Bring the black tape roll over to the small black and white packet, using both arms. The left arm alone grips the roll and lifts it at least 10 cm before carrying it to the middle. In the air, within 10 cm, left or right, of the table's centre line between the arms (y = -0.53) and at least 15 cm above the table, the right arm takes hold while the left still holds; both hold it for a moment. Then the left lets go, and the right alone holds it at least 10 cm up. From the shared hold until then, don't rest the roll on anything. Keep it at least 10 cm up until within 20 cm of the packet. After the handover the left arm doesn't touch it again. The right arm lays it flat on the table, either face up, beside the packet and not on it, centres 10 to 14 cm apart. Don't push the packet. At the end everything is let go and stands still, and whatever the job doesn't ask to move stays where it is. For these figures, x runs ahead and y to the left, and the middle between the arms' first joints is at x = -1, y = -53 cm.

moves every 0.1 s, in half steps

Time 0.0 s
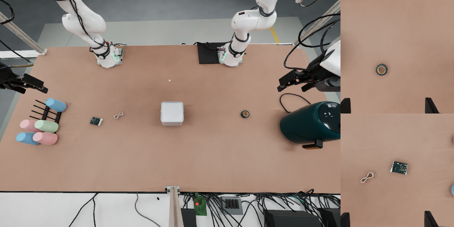C571 R365619316501600504400501503090e366569429 L616619310502600498400502505089e628567429

L506526505
L514550512
L522576516
L528588525
L528588532498500501500
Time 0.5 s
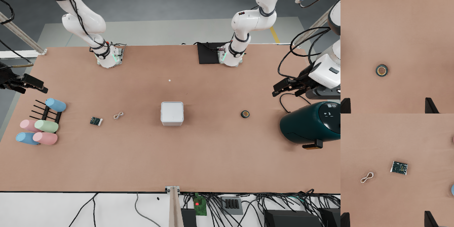C571 R365619316501600504400501503090e366569429 L619631310502600499400502504089e628567430

L530584538
L528580542
L528578542
L525578541497500502500
L525580541
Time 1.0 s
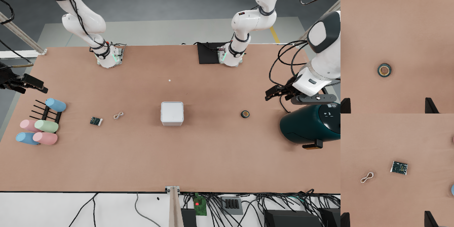C571 R365619316501600504400501503090e366569429 L624649314502600500400502503089e629566433

L522580538
L523580535
L523580535
L522578534498500504500
L522578534
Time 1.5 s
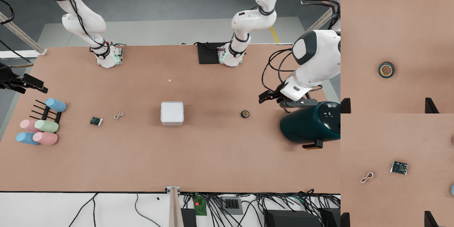C571 R365619316501600504400501503090e366569429 L628666318502600501400502502089e629566434

L521580529
L519580526
L518584524
L517588520
L516590516498500504500
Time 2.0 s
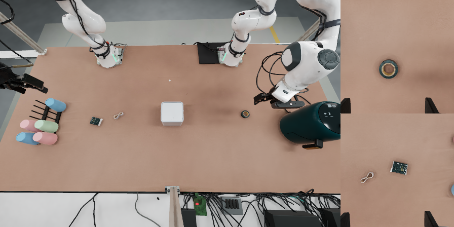C571 R365619316501600504400501503090e366569429 L632682323502600500400502501089e630566433

L515594511
L516596508
L516594508
L515596507500500503500
L514594505
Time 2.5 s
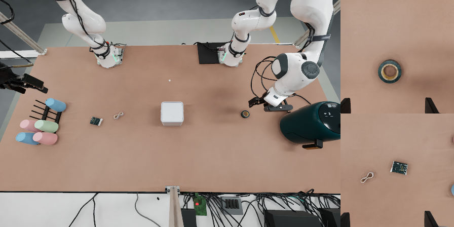C571 R365619316501600504400501503090e366569429 L635699326501600500400501500089e631568427

L511586502
L508568501
L507556500
L506546498
L508538497
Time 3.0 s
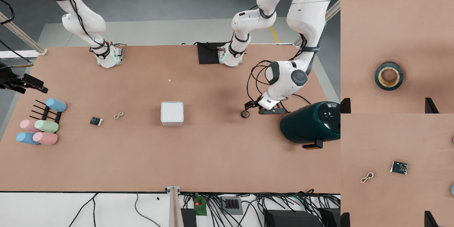C571 R365619316501600504400501503090e366569429 L635712327500600500400500499089e632570419

L508534497
L508528497
L508526497
L508524497
L508524497
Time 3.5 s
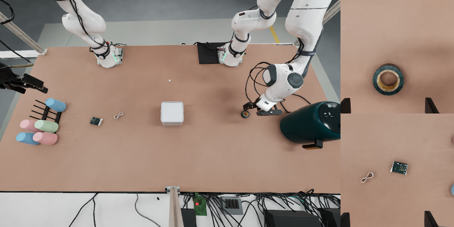C571 R365619316501600504400501503090e366569429 L636716327500600500400500499089e632572416

L508524497
L507518500
L507512500
L506508498
L508504497
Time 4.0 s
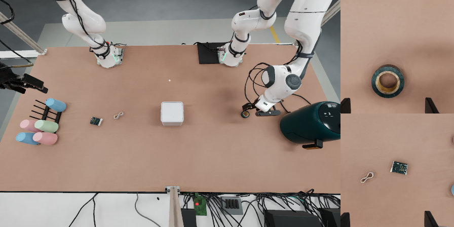C571 R365619316501600504400501503090e366569429 L636719327500600500400500499089e632573414

L508502497
L507502500
L506502501
hold
hold
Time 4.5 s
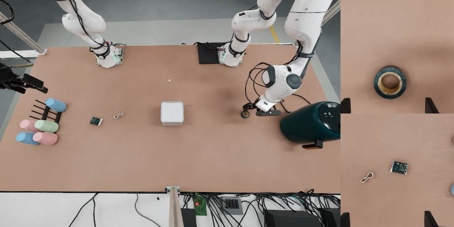C571 R365619316501600504400501503090e366569429 L637719327500600500400500501089e633573414

hold
hold
L500528497
L500554497
L500576497
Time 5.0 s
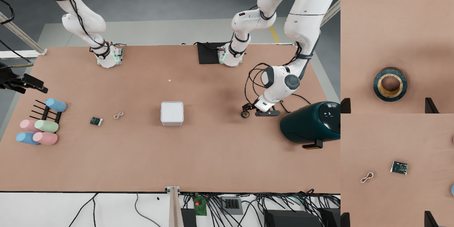C571 R365619316501600504400501503090e366569429 L637722326500600499400500502089e633574412

L502590499
L502582496
L502570496
L503542490
L502518486
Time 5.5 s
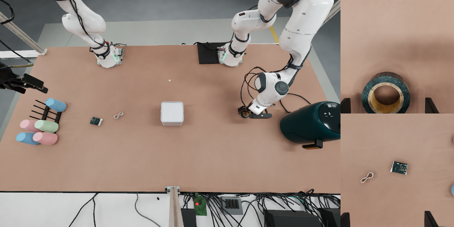C571 R365619316501600504400501503090e366569429 L636736328500600500400500502089e634580402

L503502483
L502494486
L503494488
L501496492
L500498497503496500460
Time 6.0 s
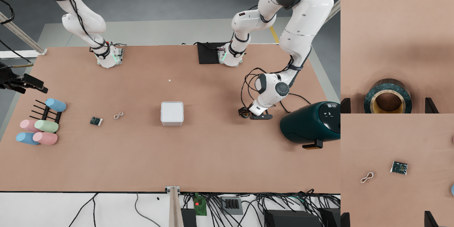C571 R365619316501600504400501503090e366569429 L637736326500600499400500502089e634580402

L498500501503496500460
L498502504503498500460
L498502504503498500460
L497502502503500500460
L498502501500500500460
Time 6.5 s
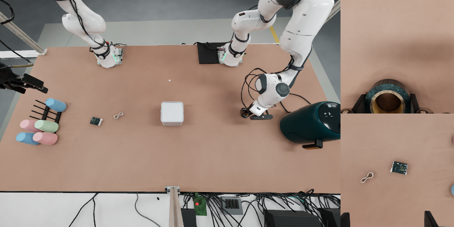C571 R365619316501600504400501503090e366569429 L637736326500600500400500500056e634580402

L497502500500500500460
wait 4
R514506502498498497500 L497474500
R531514505495496496500 L497448500
R544520506491492491500 L498418501
R554522510488488487500 L500392503
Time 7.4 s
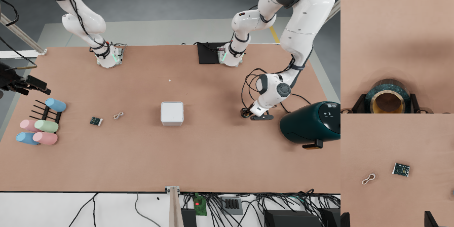C571 R368621315502600503400502501090e366569430 L637732325500600501400500501056e634579403

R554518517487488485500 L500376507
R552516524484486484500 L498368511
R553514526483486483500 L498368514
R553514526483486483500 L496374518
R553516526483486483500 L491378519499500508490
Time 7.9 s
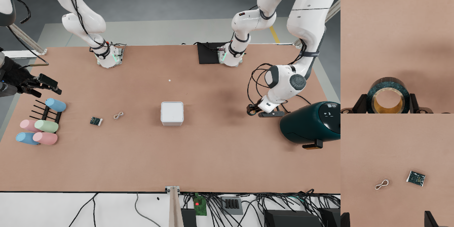C571 R376624315510599495401510493090e367567437 L638713324502600501400502500051e632572416

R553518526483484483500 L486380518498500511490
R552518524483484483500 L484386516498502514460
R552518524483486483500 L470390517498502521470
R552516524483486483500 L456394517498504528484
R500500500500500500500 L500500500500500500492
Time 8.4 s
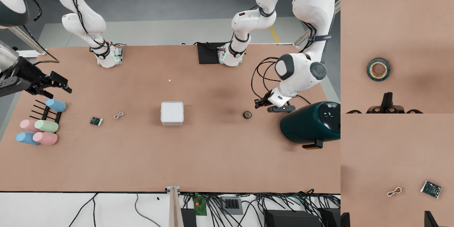C571 R384628317519597488403517483090e368566444 L634696325493600501400493498000e631568427

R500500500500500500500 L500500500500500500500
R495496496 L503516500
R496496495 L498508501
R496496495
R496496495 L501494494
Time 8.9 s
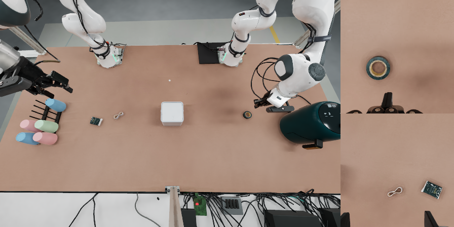C571 R384628317519597488403517483090e368566444 L634698325494600502400495498000e631568426

R496496495 L501494494
R496496495 L520510493497500500540
R496496495 L537526493496502498540
R498498497 L539556496496502495540
R496498498 L536578499497506492540
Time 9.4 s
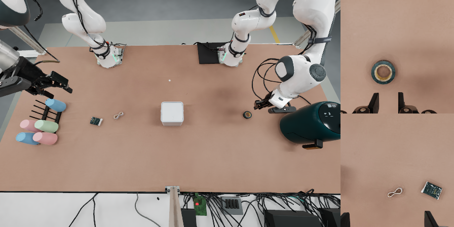C571 R384628316519597488403517483090e368566444 L637700324495600500400496497034e632569424

L527586503497508492540
L518572504498508494540
L514560505499506496537
L512546506499504496523
L512536506499504496511
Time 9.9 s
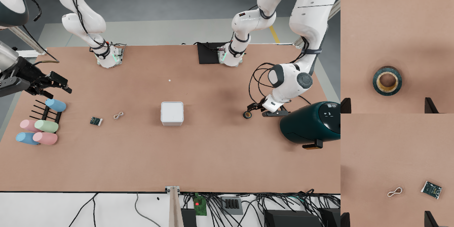C571 R384628316519597489403517484090e368566443 L639713323498600500400498499089e633572416

L510530507
L510526507
L510524507
L511524509
L511524509
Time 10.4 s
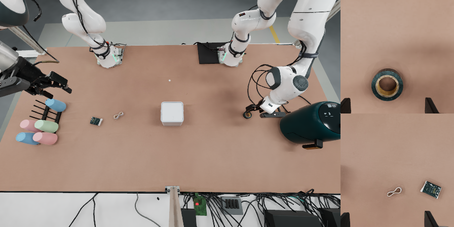C571 R384628316519598489403517484090e368566443 L639717323498600500400498500089e634573413

L511522509
L511516509
L511510509
L511506509
L511504509
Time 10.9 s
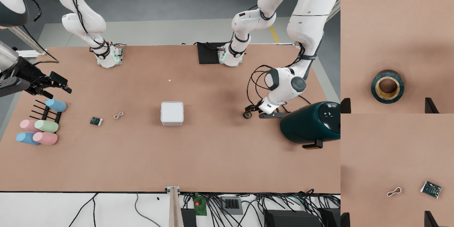C571 R384628316519598489403517484090e368566443 L640720323498600500400498500089e634574411

L509502509
L505500506
L501498504
L500498503
L500496503
L498496501
L498496501
L498496501
L498496501
L498496501
L498496501
L498496501
L500520503
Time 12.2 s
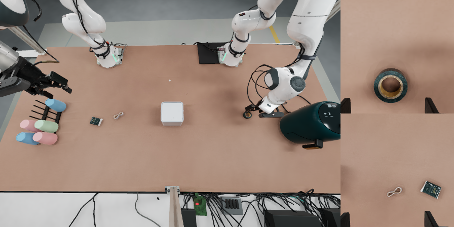C571 R384628316519598489403517484090e368566443 L641720324499600499400499500089e634574411

L498540504
L498544504
L498556501
L498560497
L500560493
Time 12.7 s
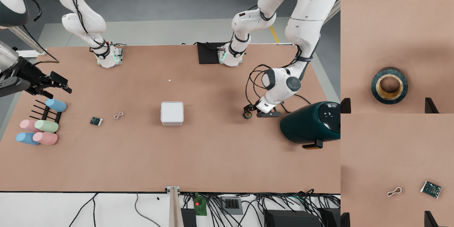C571 R384628316519598489403517484090e368566443 L640725326499600499400499500089e634575409

L500556493
L500544490
L500538490
L502536489
L501536487
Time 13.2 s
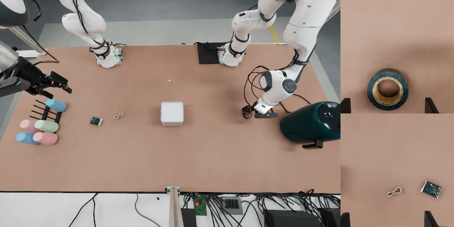C571 R384628316519598489403517484090e368566443 L640730326499600499400499501089e635577406

L501540487
L501542487
L501536487
L502530486
L502524486
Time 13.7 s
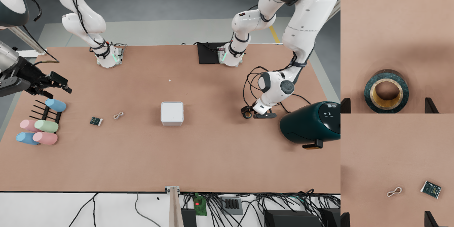C571 R384628316519598489403517484090e368566443 L640732327499600499400499500089e635578404

L502522486
L503520483
L504520485
L502520486
L502516489
L500512493
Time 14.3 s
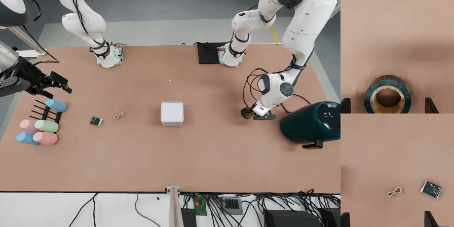C571 R384628316519598489403517484090e368566443 L640735325499600499400499500089e635580402

L499504496
hold
L500494503
L500492503
L501494504
L501492504
L501494504
L501494504
L499494506
L499494506
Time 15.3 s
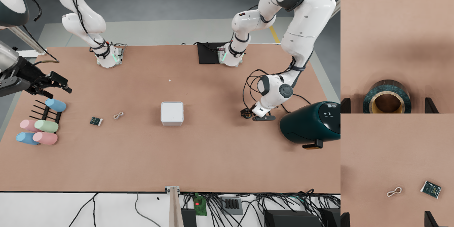C571 R384628316519598489403517484090e368566444 L640736324499600499400499500089e635581400

L499494506500500500460
L499494506500500500460
L499494506500500500460
L499496506500500500460
L497498507500500500460
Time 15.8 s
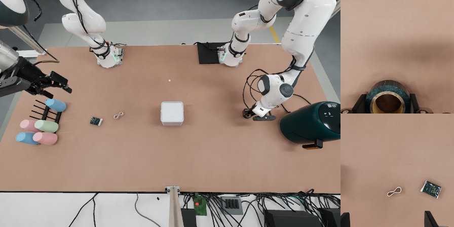C571 R384628316519598489403517484090e368566444 L640735324499600499400499500056e635581401

L499500506500500500460
L500500503500500500460
hold
hold
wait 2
R513506501499498498500 L500472497
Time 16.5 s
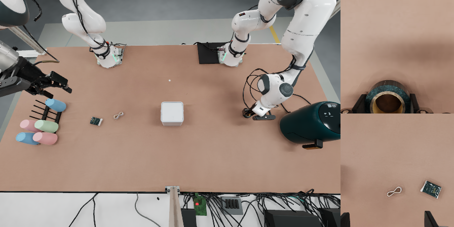C571 R384628316519598489403517484090e368566444 L640735325499600499400499500056e635580402

R524510502495496496500 L500446497
R535514504493494493500 L500418500
R544516506490492490500 L499398506
R546516506488488487500 L497392510
R549514507486486483500 L495392511
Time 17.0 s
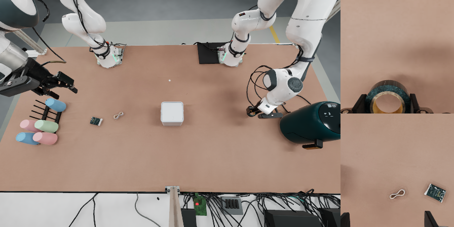C571 R389631317520597486404517480090e368566446 L641721323500600498400500500056e634574411

R549514507484486482500 L494396512
R547512508486486481500 L493400510
R547512508486486481500 L487404509503500508490
R549510507485484479500 L483404507502500513490
R548510505483484480500 L479404505502500516490
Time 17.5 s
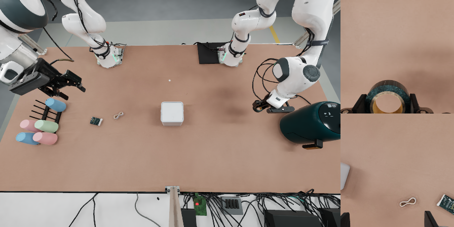C571 R396634319529594481407523471090e368565451 L641702325500600498400500499056e632569425

R547510503483486480500 L461408501502502523490
R547510503483486480500 L449410497502504530490
R545508504484486482500 L440414496502504533490
R551510505483484480500 L427424494501506536490
R555512505481482477500 L418432492500506537490
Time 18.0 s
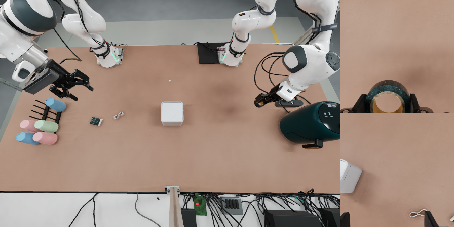C571 R404638320538589476412528462090e368565455 L632687327485599499401485498056e631566434

R542506504483486480500 L433452492499506530490
R542508504483486480500 L424460491498506528490
R545506504482486478500 L414460490499506530490
R555508505479484478500 L400460491499506536490
R558512505478482476500 L393458491500506537490
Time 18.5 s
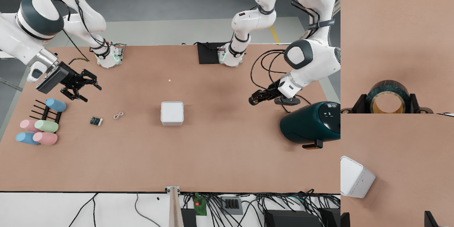C571 R412641321549583473419532451090e368565457 L620681328469595499405469497056e630566437

R559512507478482476500 L391460492498506538490
R559512507478482476500 L390462491497506537490
R555510505478484476500 L388464492497506537490
R555510505478484476500 L388466492497506537490
R557510503478484476500 L387470493495506538490
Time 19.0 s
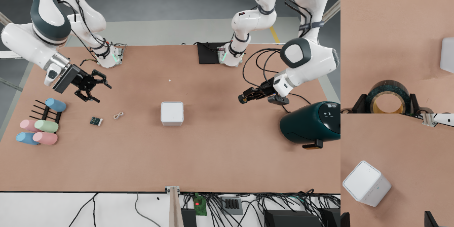C571 R423646324562573471430535438090e367565457 L601676329451587500413452497056e630565438

R556510502476484478500 L389472494495506538490
R556510499476484478500 L389478494495506538490
R556512496476484478500 L390484495497504537490
R556514492479484478500 L390488495497504537490
R555518487479486478500 L389490494497504537490
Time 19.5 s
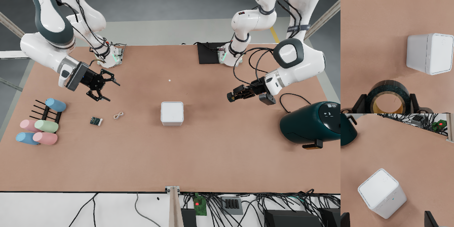C571 R434649328574560470442535426090e366565456 L583672331436576499424436498056e629565438

R555522485479486478500 L390494491495504538490
R558522485479484478500 L389496486495504538490
R559522487479484478500 L389500484496504540490
R561520488479482478500 L389500484498504538490
R559518487479484478500 L388500482497504537490
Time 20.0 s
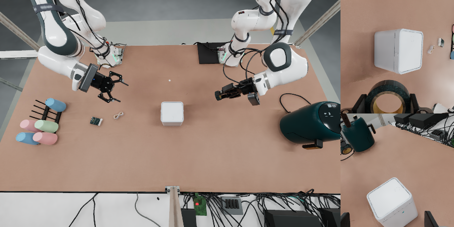C571 R444654329583549472454531417090e367566450 L564671333422562500438422498056e627566435

R559516487478484476500 L388500482497502537490
R560516484480484475500 L387496480495502538490
R560516484480484475500 L388496477495502538490
R560516481478484476500 L389494476495502538490
R561516478478486476500 L388494475496500540490
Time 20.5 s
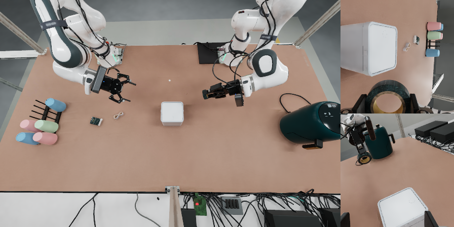C571 R454658333591536479468526409090e370566442 L546671335412547500453412498056e625567429

R563514474478486476500 L387492470495500541490
R563514472477486475500 L386494469495500541490
R564514469477486475500 L385494467494500539490
R564516469477488475500 L384494465494498539490
R564518469478488476500 L384494465494498539490
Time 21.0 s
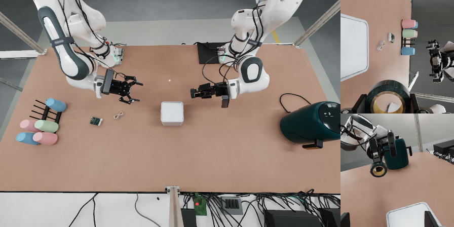C571 R464662336597522486482519403090e374569432 L528670337404529501471404498056e622570421

R565520468478488476500 L384494465494498539490
R567520469478488476500 L385494464495498541490
R565520468477488475500 L389494462496496540490
R551514465482494481500 L416496459495496531490
R546512464484496482500 L424496459494494526490
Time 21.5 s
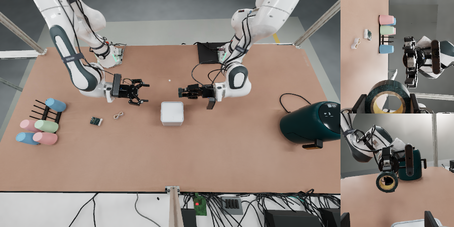C571 R473666337599511495494510401090e379573421 L511669338401512503488401498056e617575411

R544508466486496483500 L431494459495494524490
R541504468484496482500 L430490461495492524490
R535504467487498485500 L440492464495494521490
R533506467489500485500 L446494463494494519490
R530506466491502487500 L453496462493492515490
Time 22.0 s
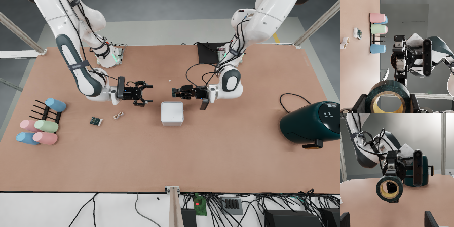C571 R478668338600506500500505400090e381577416 L502669339400506503494400497056e615578407

R528504467492504489500 L456494460495492514490
R527504468492504489500 L459496460494492512490
R527502468493504490500 L460496462495492511490
R524502468493504490500 L462498461495492511490
R524502468493504490500 L462500461494490509490
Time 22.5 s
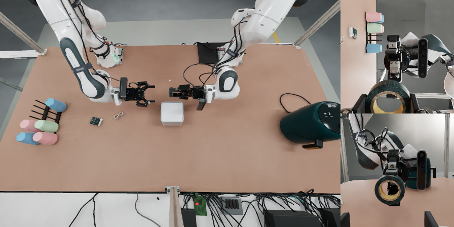C571 R481669338600505502502503400090e383578414 L498668339400503504496400498056e614579406

R521502468493506490500 L465502461494490509490
R518500467493506490500 L469504461496490508490
R514500465495506489500 L475504462496490508490
R513498466496506491500 L480504458496490508490
R511498465496506491500 L480504458496490508490
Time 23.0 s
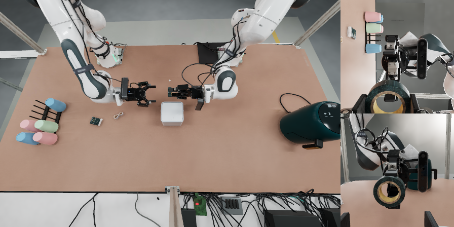C571 R482669338600503502502502400090e383579413 L497668339400503504497400498056e613580405

R510498466494506492500 L481502460495490506490
R509500471495506494500 L481502460495490506490
R506502481496504495500 L483504466495494506490
R503502490 L488506477496496505490
L494506485
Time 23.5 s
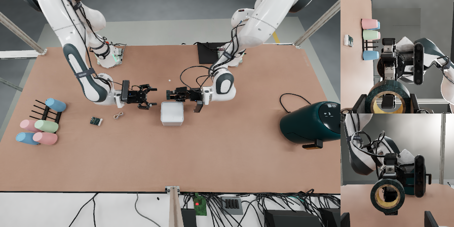C571 R484669334600500499499500400090e384581410 L494668334400500500500400500056e612582403

L500502493
R498496501 L503496500
R497496502 L505492504
R497496502 L506492505
R498496504 L506492505
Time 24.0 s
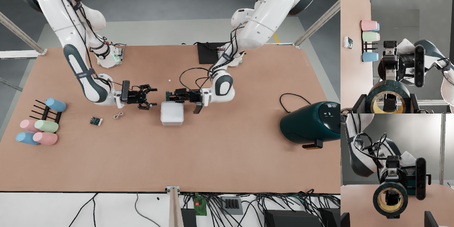C571 R484669334600500499499500400090e384581410 L494669333400500499500400500056e612583401

R497496502 L506492505
R498496504 L505494506
R498496504 L505494506
R498496504 L506494508
R498496504 L506494508
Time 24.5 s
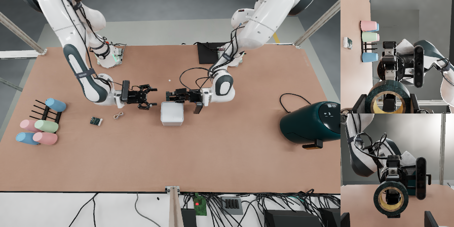C571 R484669334600500499499500400090e384581410 L494668333400500499500400500056e612583401

R498498504 L506496508
R498500504 L506500508
R498502504 L505502506
R498502504 L502502503
R497502502
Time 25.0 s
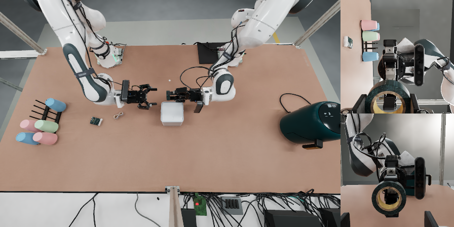C571 R484669334600499499499500400090e384581410 L494668334400500499500400500056e612582402

hold
hold
hold
R522498499
R542496500
R546496499
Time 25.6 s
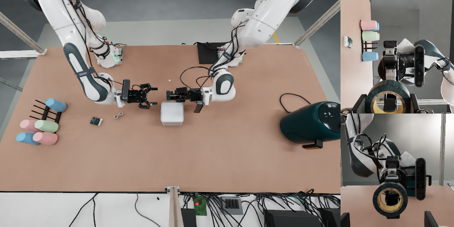C571 R485668335600499499499500400090e385581411 L494668334400500499500400500056e612582402

R552496497
R551498493
R546498489
R542500487
R537502486
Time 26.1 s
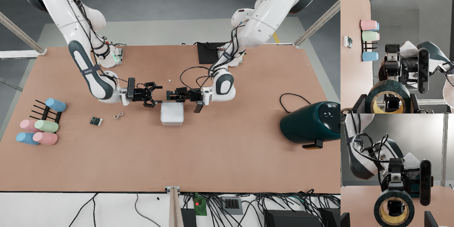C571 R492667336600500499499499400090e387581412 L494668334400500499500400500056e612582402

R536506484
R534506483
R534508483
R534510483
R530512483
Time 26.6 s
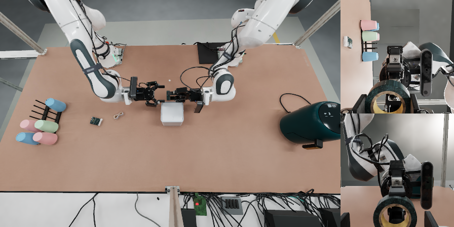C571 R495666336600500499499499400090e388581412 L494668334400500499500400500056e612582402

R526514481
R522514482
R520514480
R519514482
R519514482
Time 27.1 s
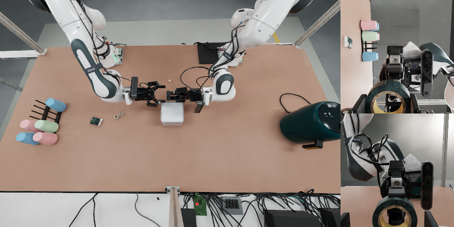C571 R496666336600500499499499400090e388581412 L494668334400500499500400500056e612582402

R517514483503500500460
R512510486503500500460
R506506491502500499460
R499500496500500500460
R496496501500500500460
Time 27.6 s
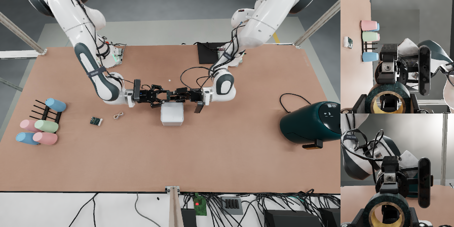C571 R499668334600500499499500400056e390583409 L495668334400500499500400500056e612582402

R495496504500500500460
R495496504500500500460
R495496504500500500460
R495496504
R495496504
R495496504
R495496504
R495496504
R495498504
R495498504
R496498505 L498502504
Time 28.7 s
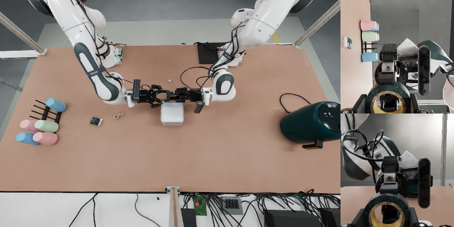C571 R499668334600500499499500400056e389583409 L494668334400500499500400500056e612582402

R496500505 L500502503
R498500504
L501504502
L503504500
L503504500
L503504500
L503502500
L502502499
L502502499
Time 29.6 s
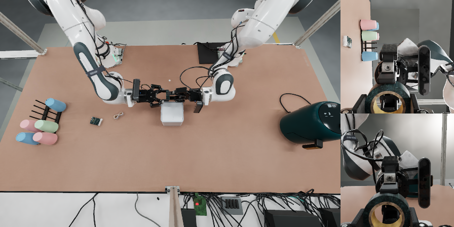C571 R498668334600500499499501400056e389583409 L494668334400500500500400500056e612582402

L502502499500500500533
L502502499500500500534
L502502499500500500534
L502502499500500500527
L502500499500500500514
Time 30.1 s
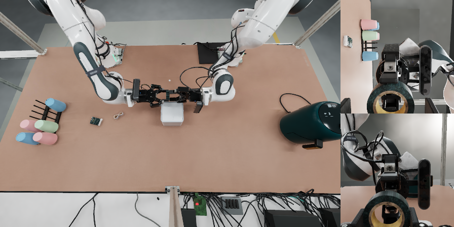C571 R498668334600500499499501400056e389583410 L494668334400500500500400500089e612582402

hold
L503498498
L503498498
L503498498
L503498498
L503498498
hold
R474500502 L520498500
R448500500 L537498500
R420500501504502505490 L558498502
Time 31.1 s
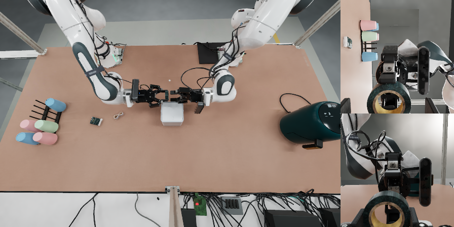C571 R495668334600501499499500400056e388582410 L496668333400499500501400500089e613582401

R400500501509508509490 L578500505
R400496505511510512490 L581500510
R399494511516514518490 L586496517
R402496514520518525490 L587490521
R421498513518518524490 L571488523
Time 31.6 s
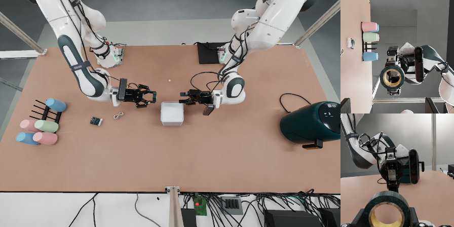C571 R478670333599511493492507401056e381576417 L510670331400498500502400500089e617582401

R419500514519520526490 L548486522
R412502514520520528490 L526488523
R422506512518518524490 L512488523
R415504509519520526490 L506490523
R411506510520522528490 L505490521
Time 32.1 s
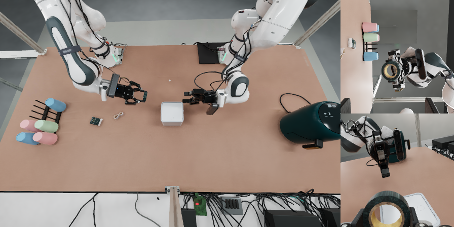C571 R463671334594529484479516403056e376570429 L513669331400498500502400500089e619580403

R423506509519518523490 L507490520
R418502510519520523490 L506492518
R411504510520522525490 L505492514
R421504507518520524490 L503496508
R418502510518520524490
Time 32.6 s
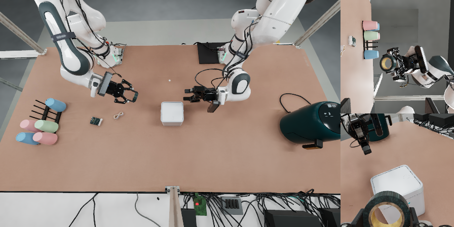C571 R448674335586547478465522409056e372567439 L515668334400499500501400500089e619578406

R414502510519522526490 L498504497
R425502509518520522490 L498506494
R420502509518520522490 L498506494
R415504509518522524490 L497506492
R426504507516520523490 L497506492
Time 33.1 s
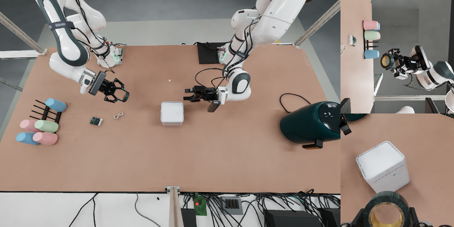C571 R433676337574563475451525417056e368566447 L515668335400500500500400500089e619578406

R421504507516522523490 L495504494
R418506510518522524490 L496504495
R430504509515520521490 L496504495
R427508508516520523490 L496502495
R423512509519522526490 L496502495
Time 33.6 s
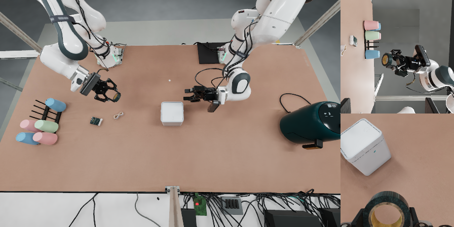C571 R419679338559577476438525426056e367565453 L515668335400500500500400500089e619578406

R431512508516520523490 L496502495
R429516507515522524490 L496502495
R424522508516522526490 L496502495
R435520505514520522490 L496502495
R434526504515520524490 L496502495
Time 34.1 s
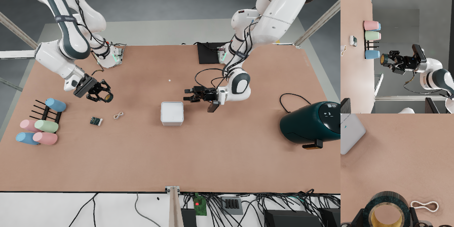C571 R404684340543588479426522437056e368565455 L514668334400500500500400500089e619578406

R429532504516522526490 L498500497
R441530503515520524490
R441542501516520523490
R440552499519522526490
R450552496516518523490
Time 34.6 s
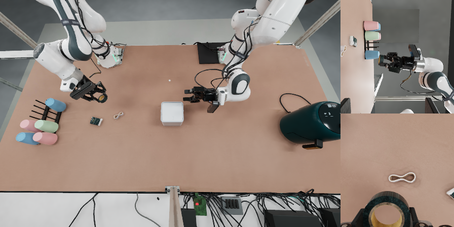C571 R391690342525596485415514448056e369565454 L514668334400500500500400500089e619578405

R455566493519520523490
R457576489520520525490
R467568485516518523490
R473576480515518521490
R481578477516518518490
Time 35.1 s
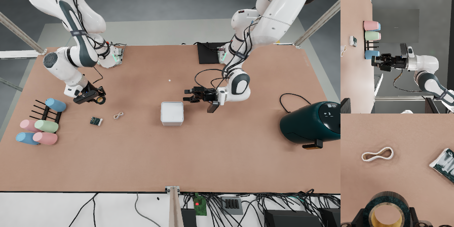C571 R382701345507600494409504459056e370566445 L514668334400500500500400500089e619578405

R482578476516518518490
R493560473511512512490
R500554473506508505490
R503546473
R502542476
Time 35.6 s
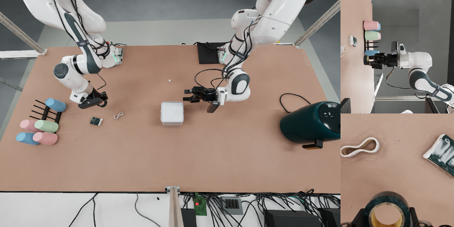C571 R380711345500600500406500465056e369568434 L514668334400500500500400500089e619578405

R504540478
R505536479
R503532480
R503530480
R503530480
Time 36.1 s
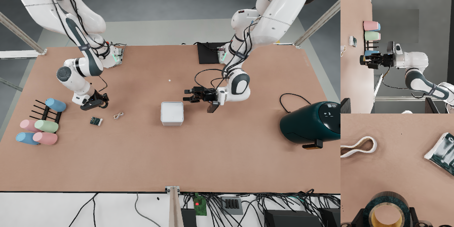C571 R380716344500600500406500465056e369569430 L514668334400500500500400500089e619578405

R502530482
R504526482
R503520483
R503514483
R502512482
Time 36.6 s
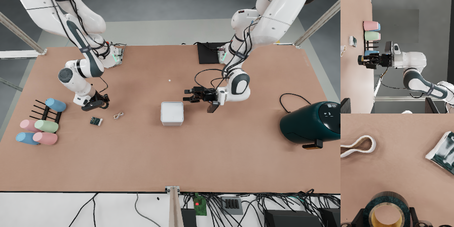C571 R380718344500600500406500465056e369570428 L514668334400500500500400500089e619578405

R503510480
R503510480
R503510483
R503510488
R503506493
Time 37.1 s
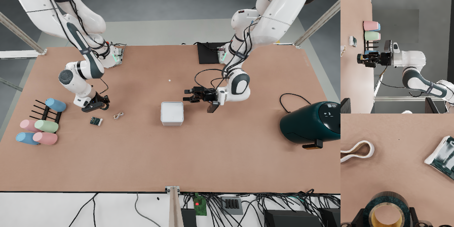C571 R380719342500600500406500466056e369571426 L514668334400500500500400500089e619578405

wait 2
R500496503
R500496503
R500496503
R500496503
R500496503
R500496503
R500496503
R500496503
R500496503
R500516503
R500534503
R500552503
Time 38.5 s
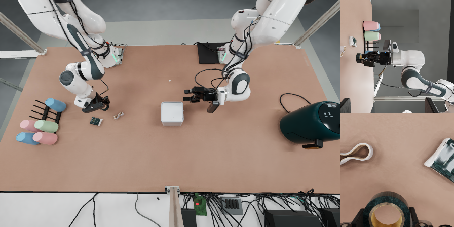C571 R380721341500600499406500466056e368571424 L514668334400500500500400500089e619578406

R501566504
R501568504
R500564503
R497546500
R496538498
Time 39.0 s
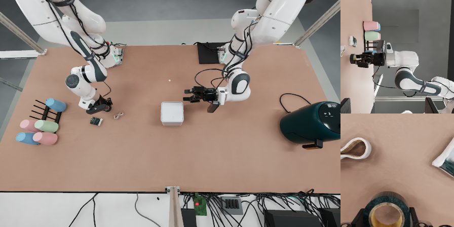C571 R381729343500600499406500466056e368574418 L514668334400500500500400500089e619578406

R495532496
R496532495
R496534495
R498536497
R498536497
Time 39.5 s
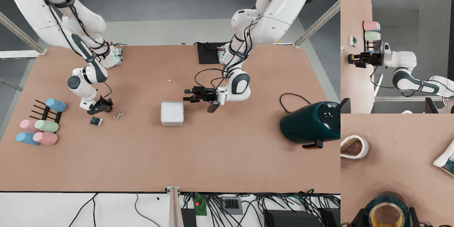C571 R380732343500600499406500466056e367575416 L514668334400500500500400500089e619578406

R498532494
R498526494
R498520494
R500516493
R500516493
R500516493
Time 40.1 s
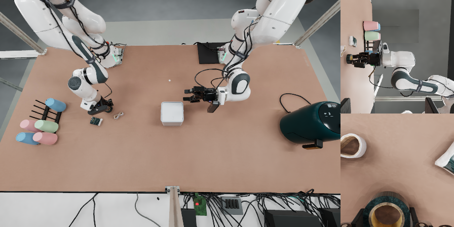C571 R380734343501600499406500466056e367576414 L514668334400500500500400500089e619578406

R501516494
R502512496
R502508499
hold
hold
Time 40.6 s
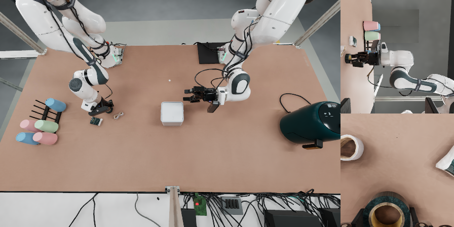C571 R380735342500600500406500466056e368577412 L514668334400500500500400500089e619578406

R500500500501500502524
R500500500501500502524
R500500500501500502524
R500500500500500500517
R498498501500500500505
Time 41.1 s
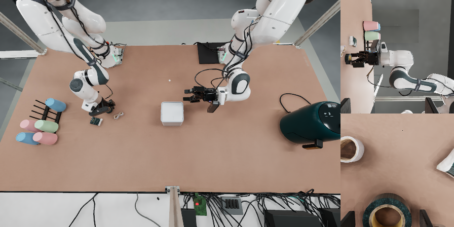C571 R380736342500600500406500466080e368577412 L514668334400500500500400500089e619578406

R497498502
R498496501
R500496503
R500496503
R500496503
R500496503
R500496503
R500480503
R500464503
R500432503
R499406506
R501384509
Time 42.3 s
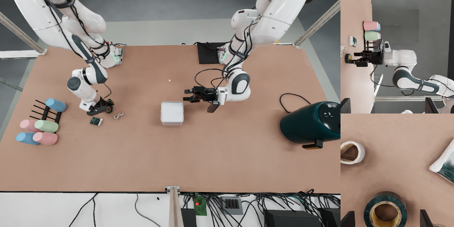C571 R380729340499600499406499466080e368575416 L514668334400500500500400500089e619578406

R503374510
R505404514
R504440516
R506474518
R505496521504500495500
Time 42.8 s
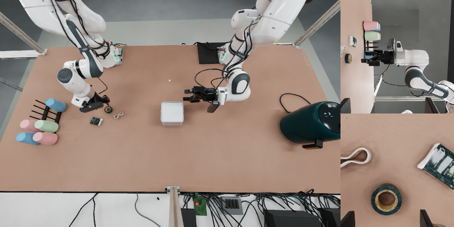C571 R379715340497600498406497466080e369570428 L514668334400500500500400500089e619578406

R506502518505500494500
R506502515504500495500
R505498511
R503498508
R502496506
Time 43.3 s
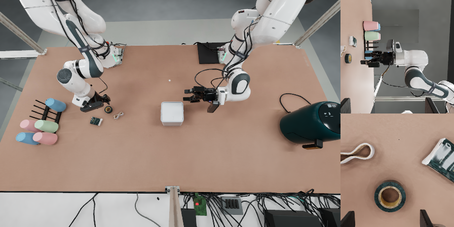C571 R380716342500600500406500466080e369570428 L514668334400500500500400500089e619578406

R500494503
R498494501
R500494500
hold
hold
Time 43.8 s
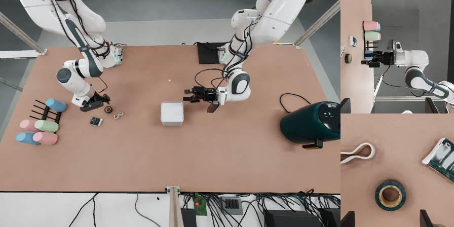C571 R380715342500600500406500466080e369570429 L514668334400500500500400500089e619578406

hold
hold
hold
hold
hold
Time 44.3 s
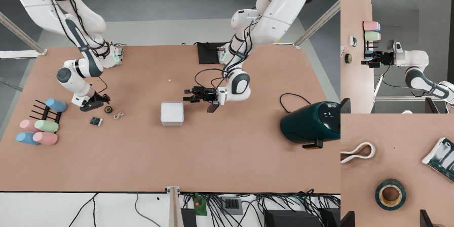C571 R380715342500600500406500466080e369569429 L514668334400500500500400500089e619578406

hold
hold
hold
hold
hold
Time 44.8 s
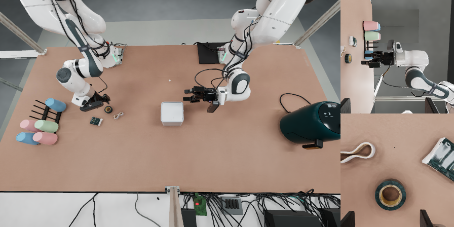C571 R380715342500600500406500466080e369569429 L514668334400500500500400500089e619578406

hold
hold
hold
hold
hold
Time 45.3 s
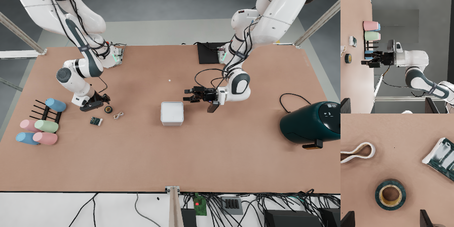C571 R380715342500600500406500466080e369569429 L514668334400500500500400500089e619578406

done
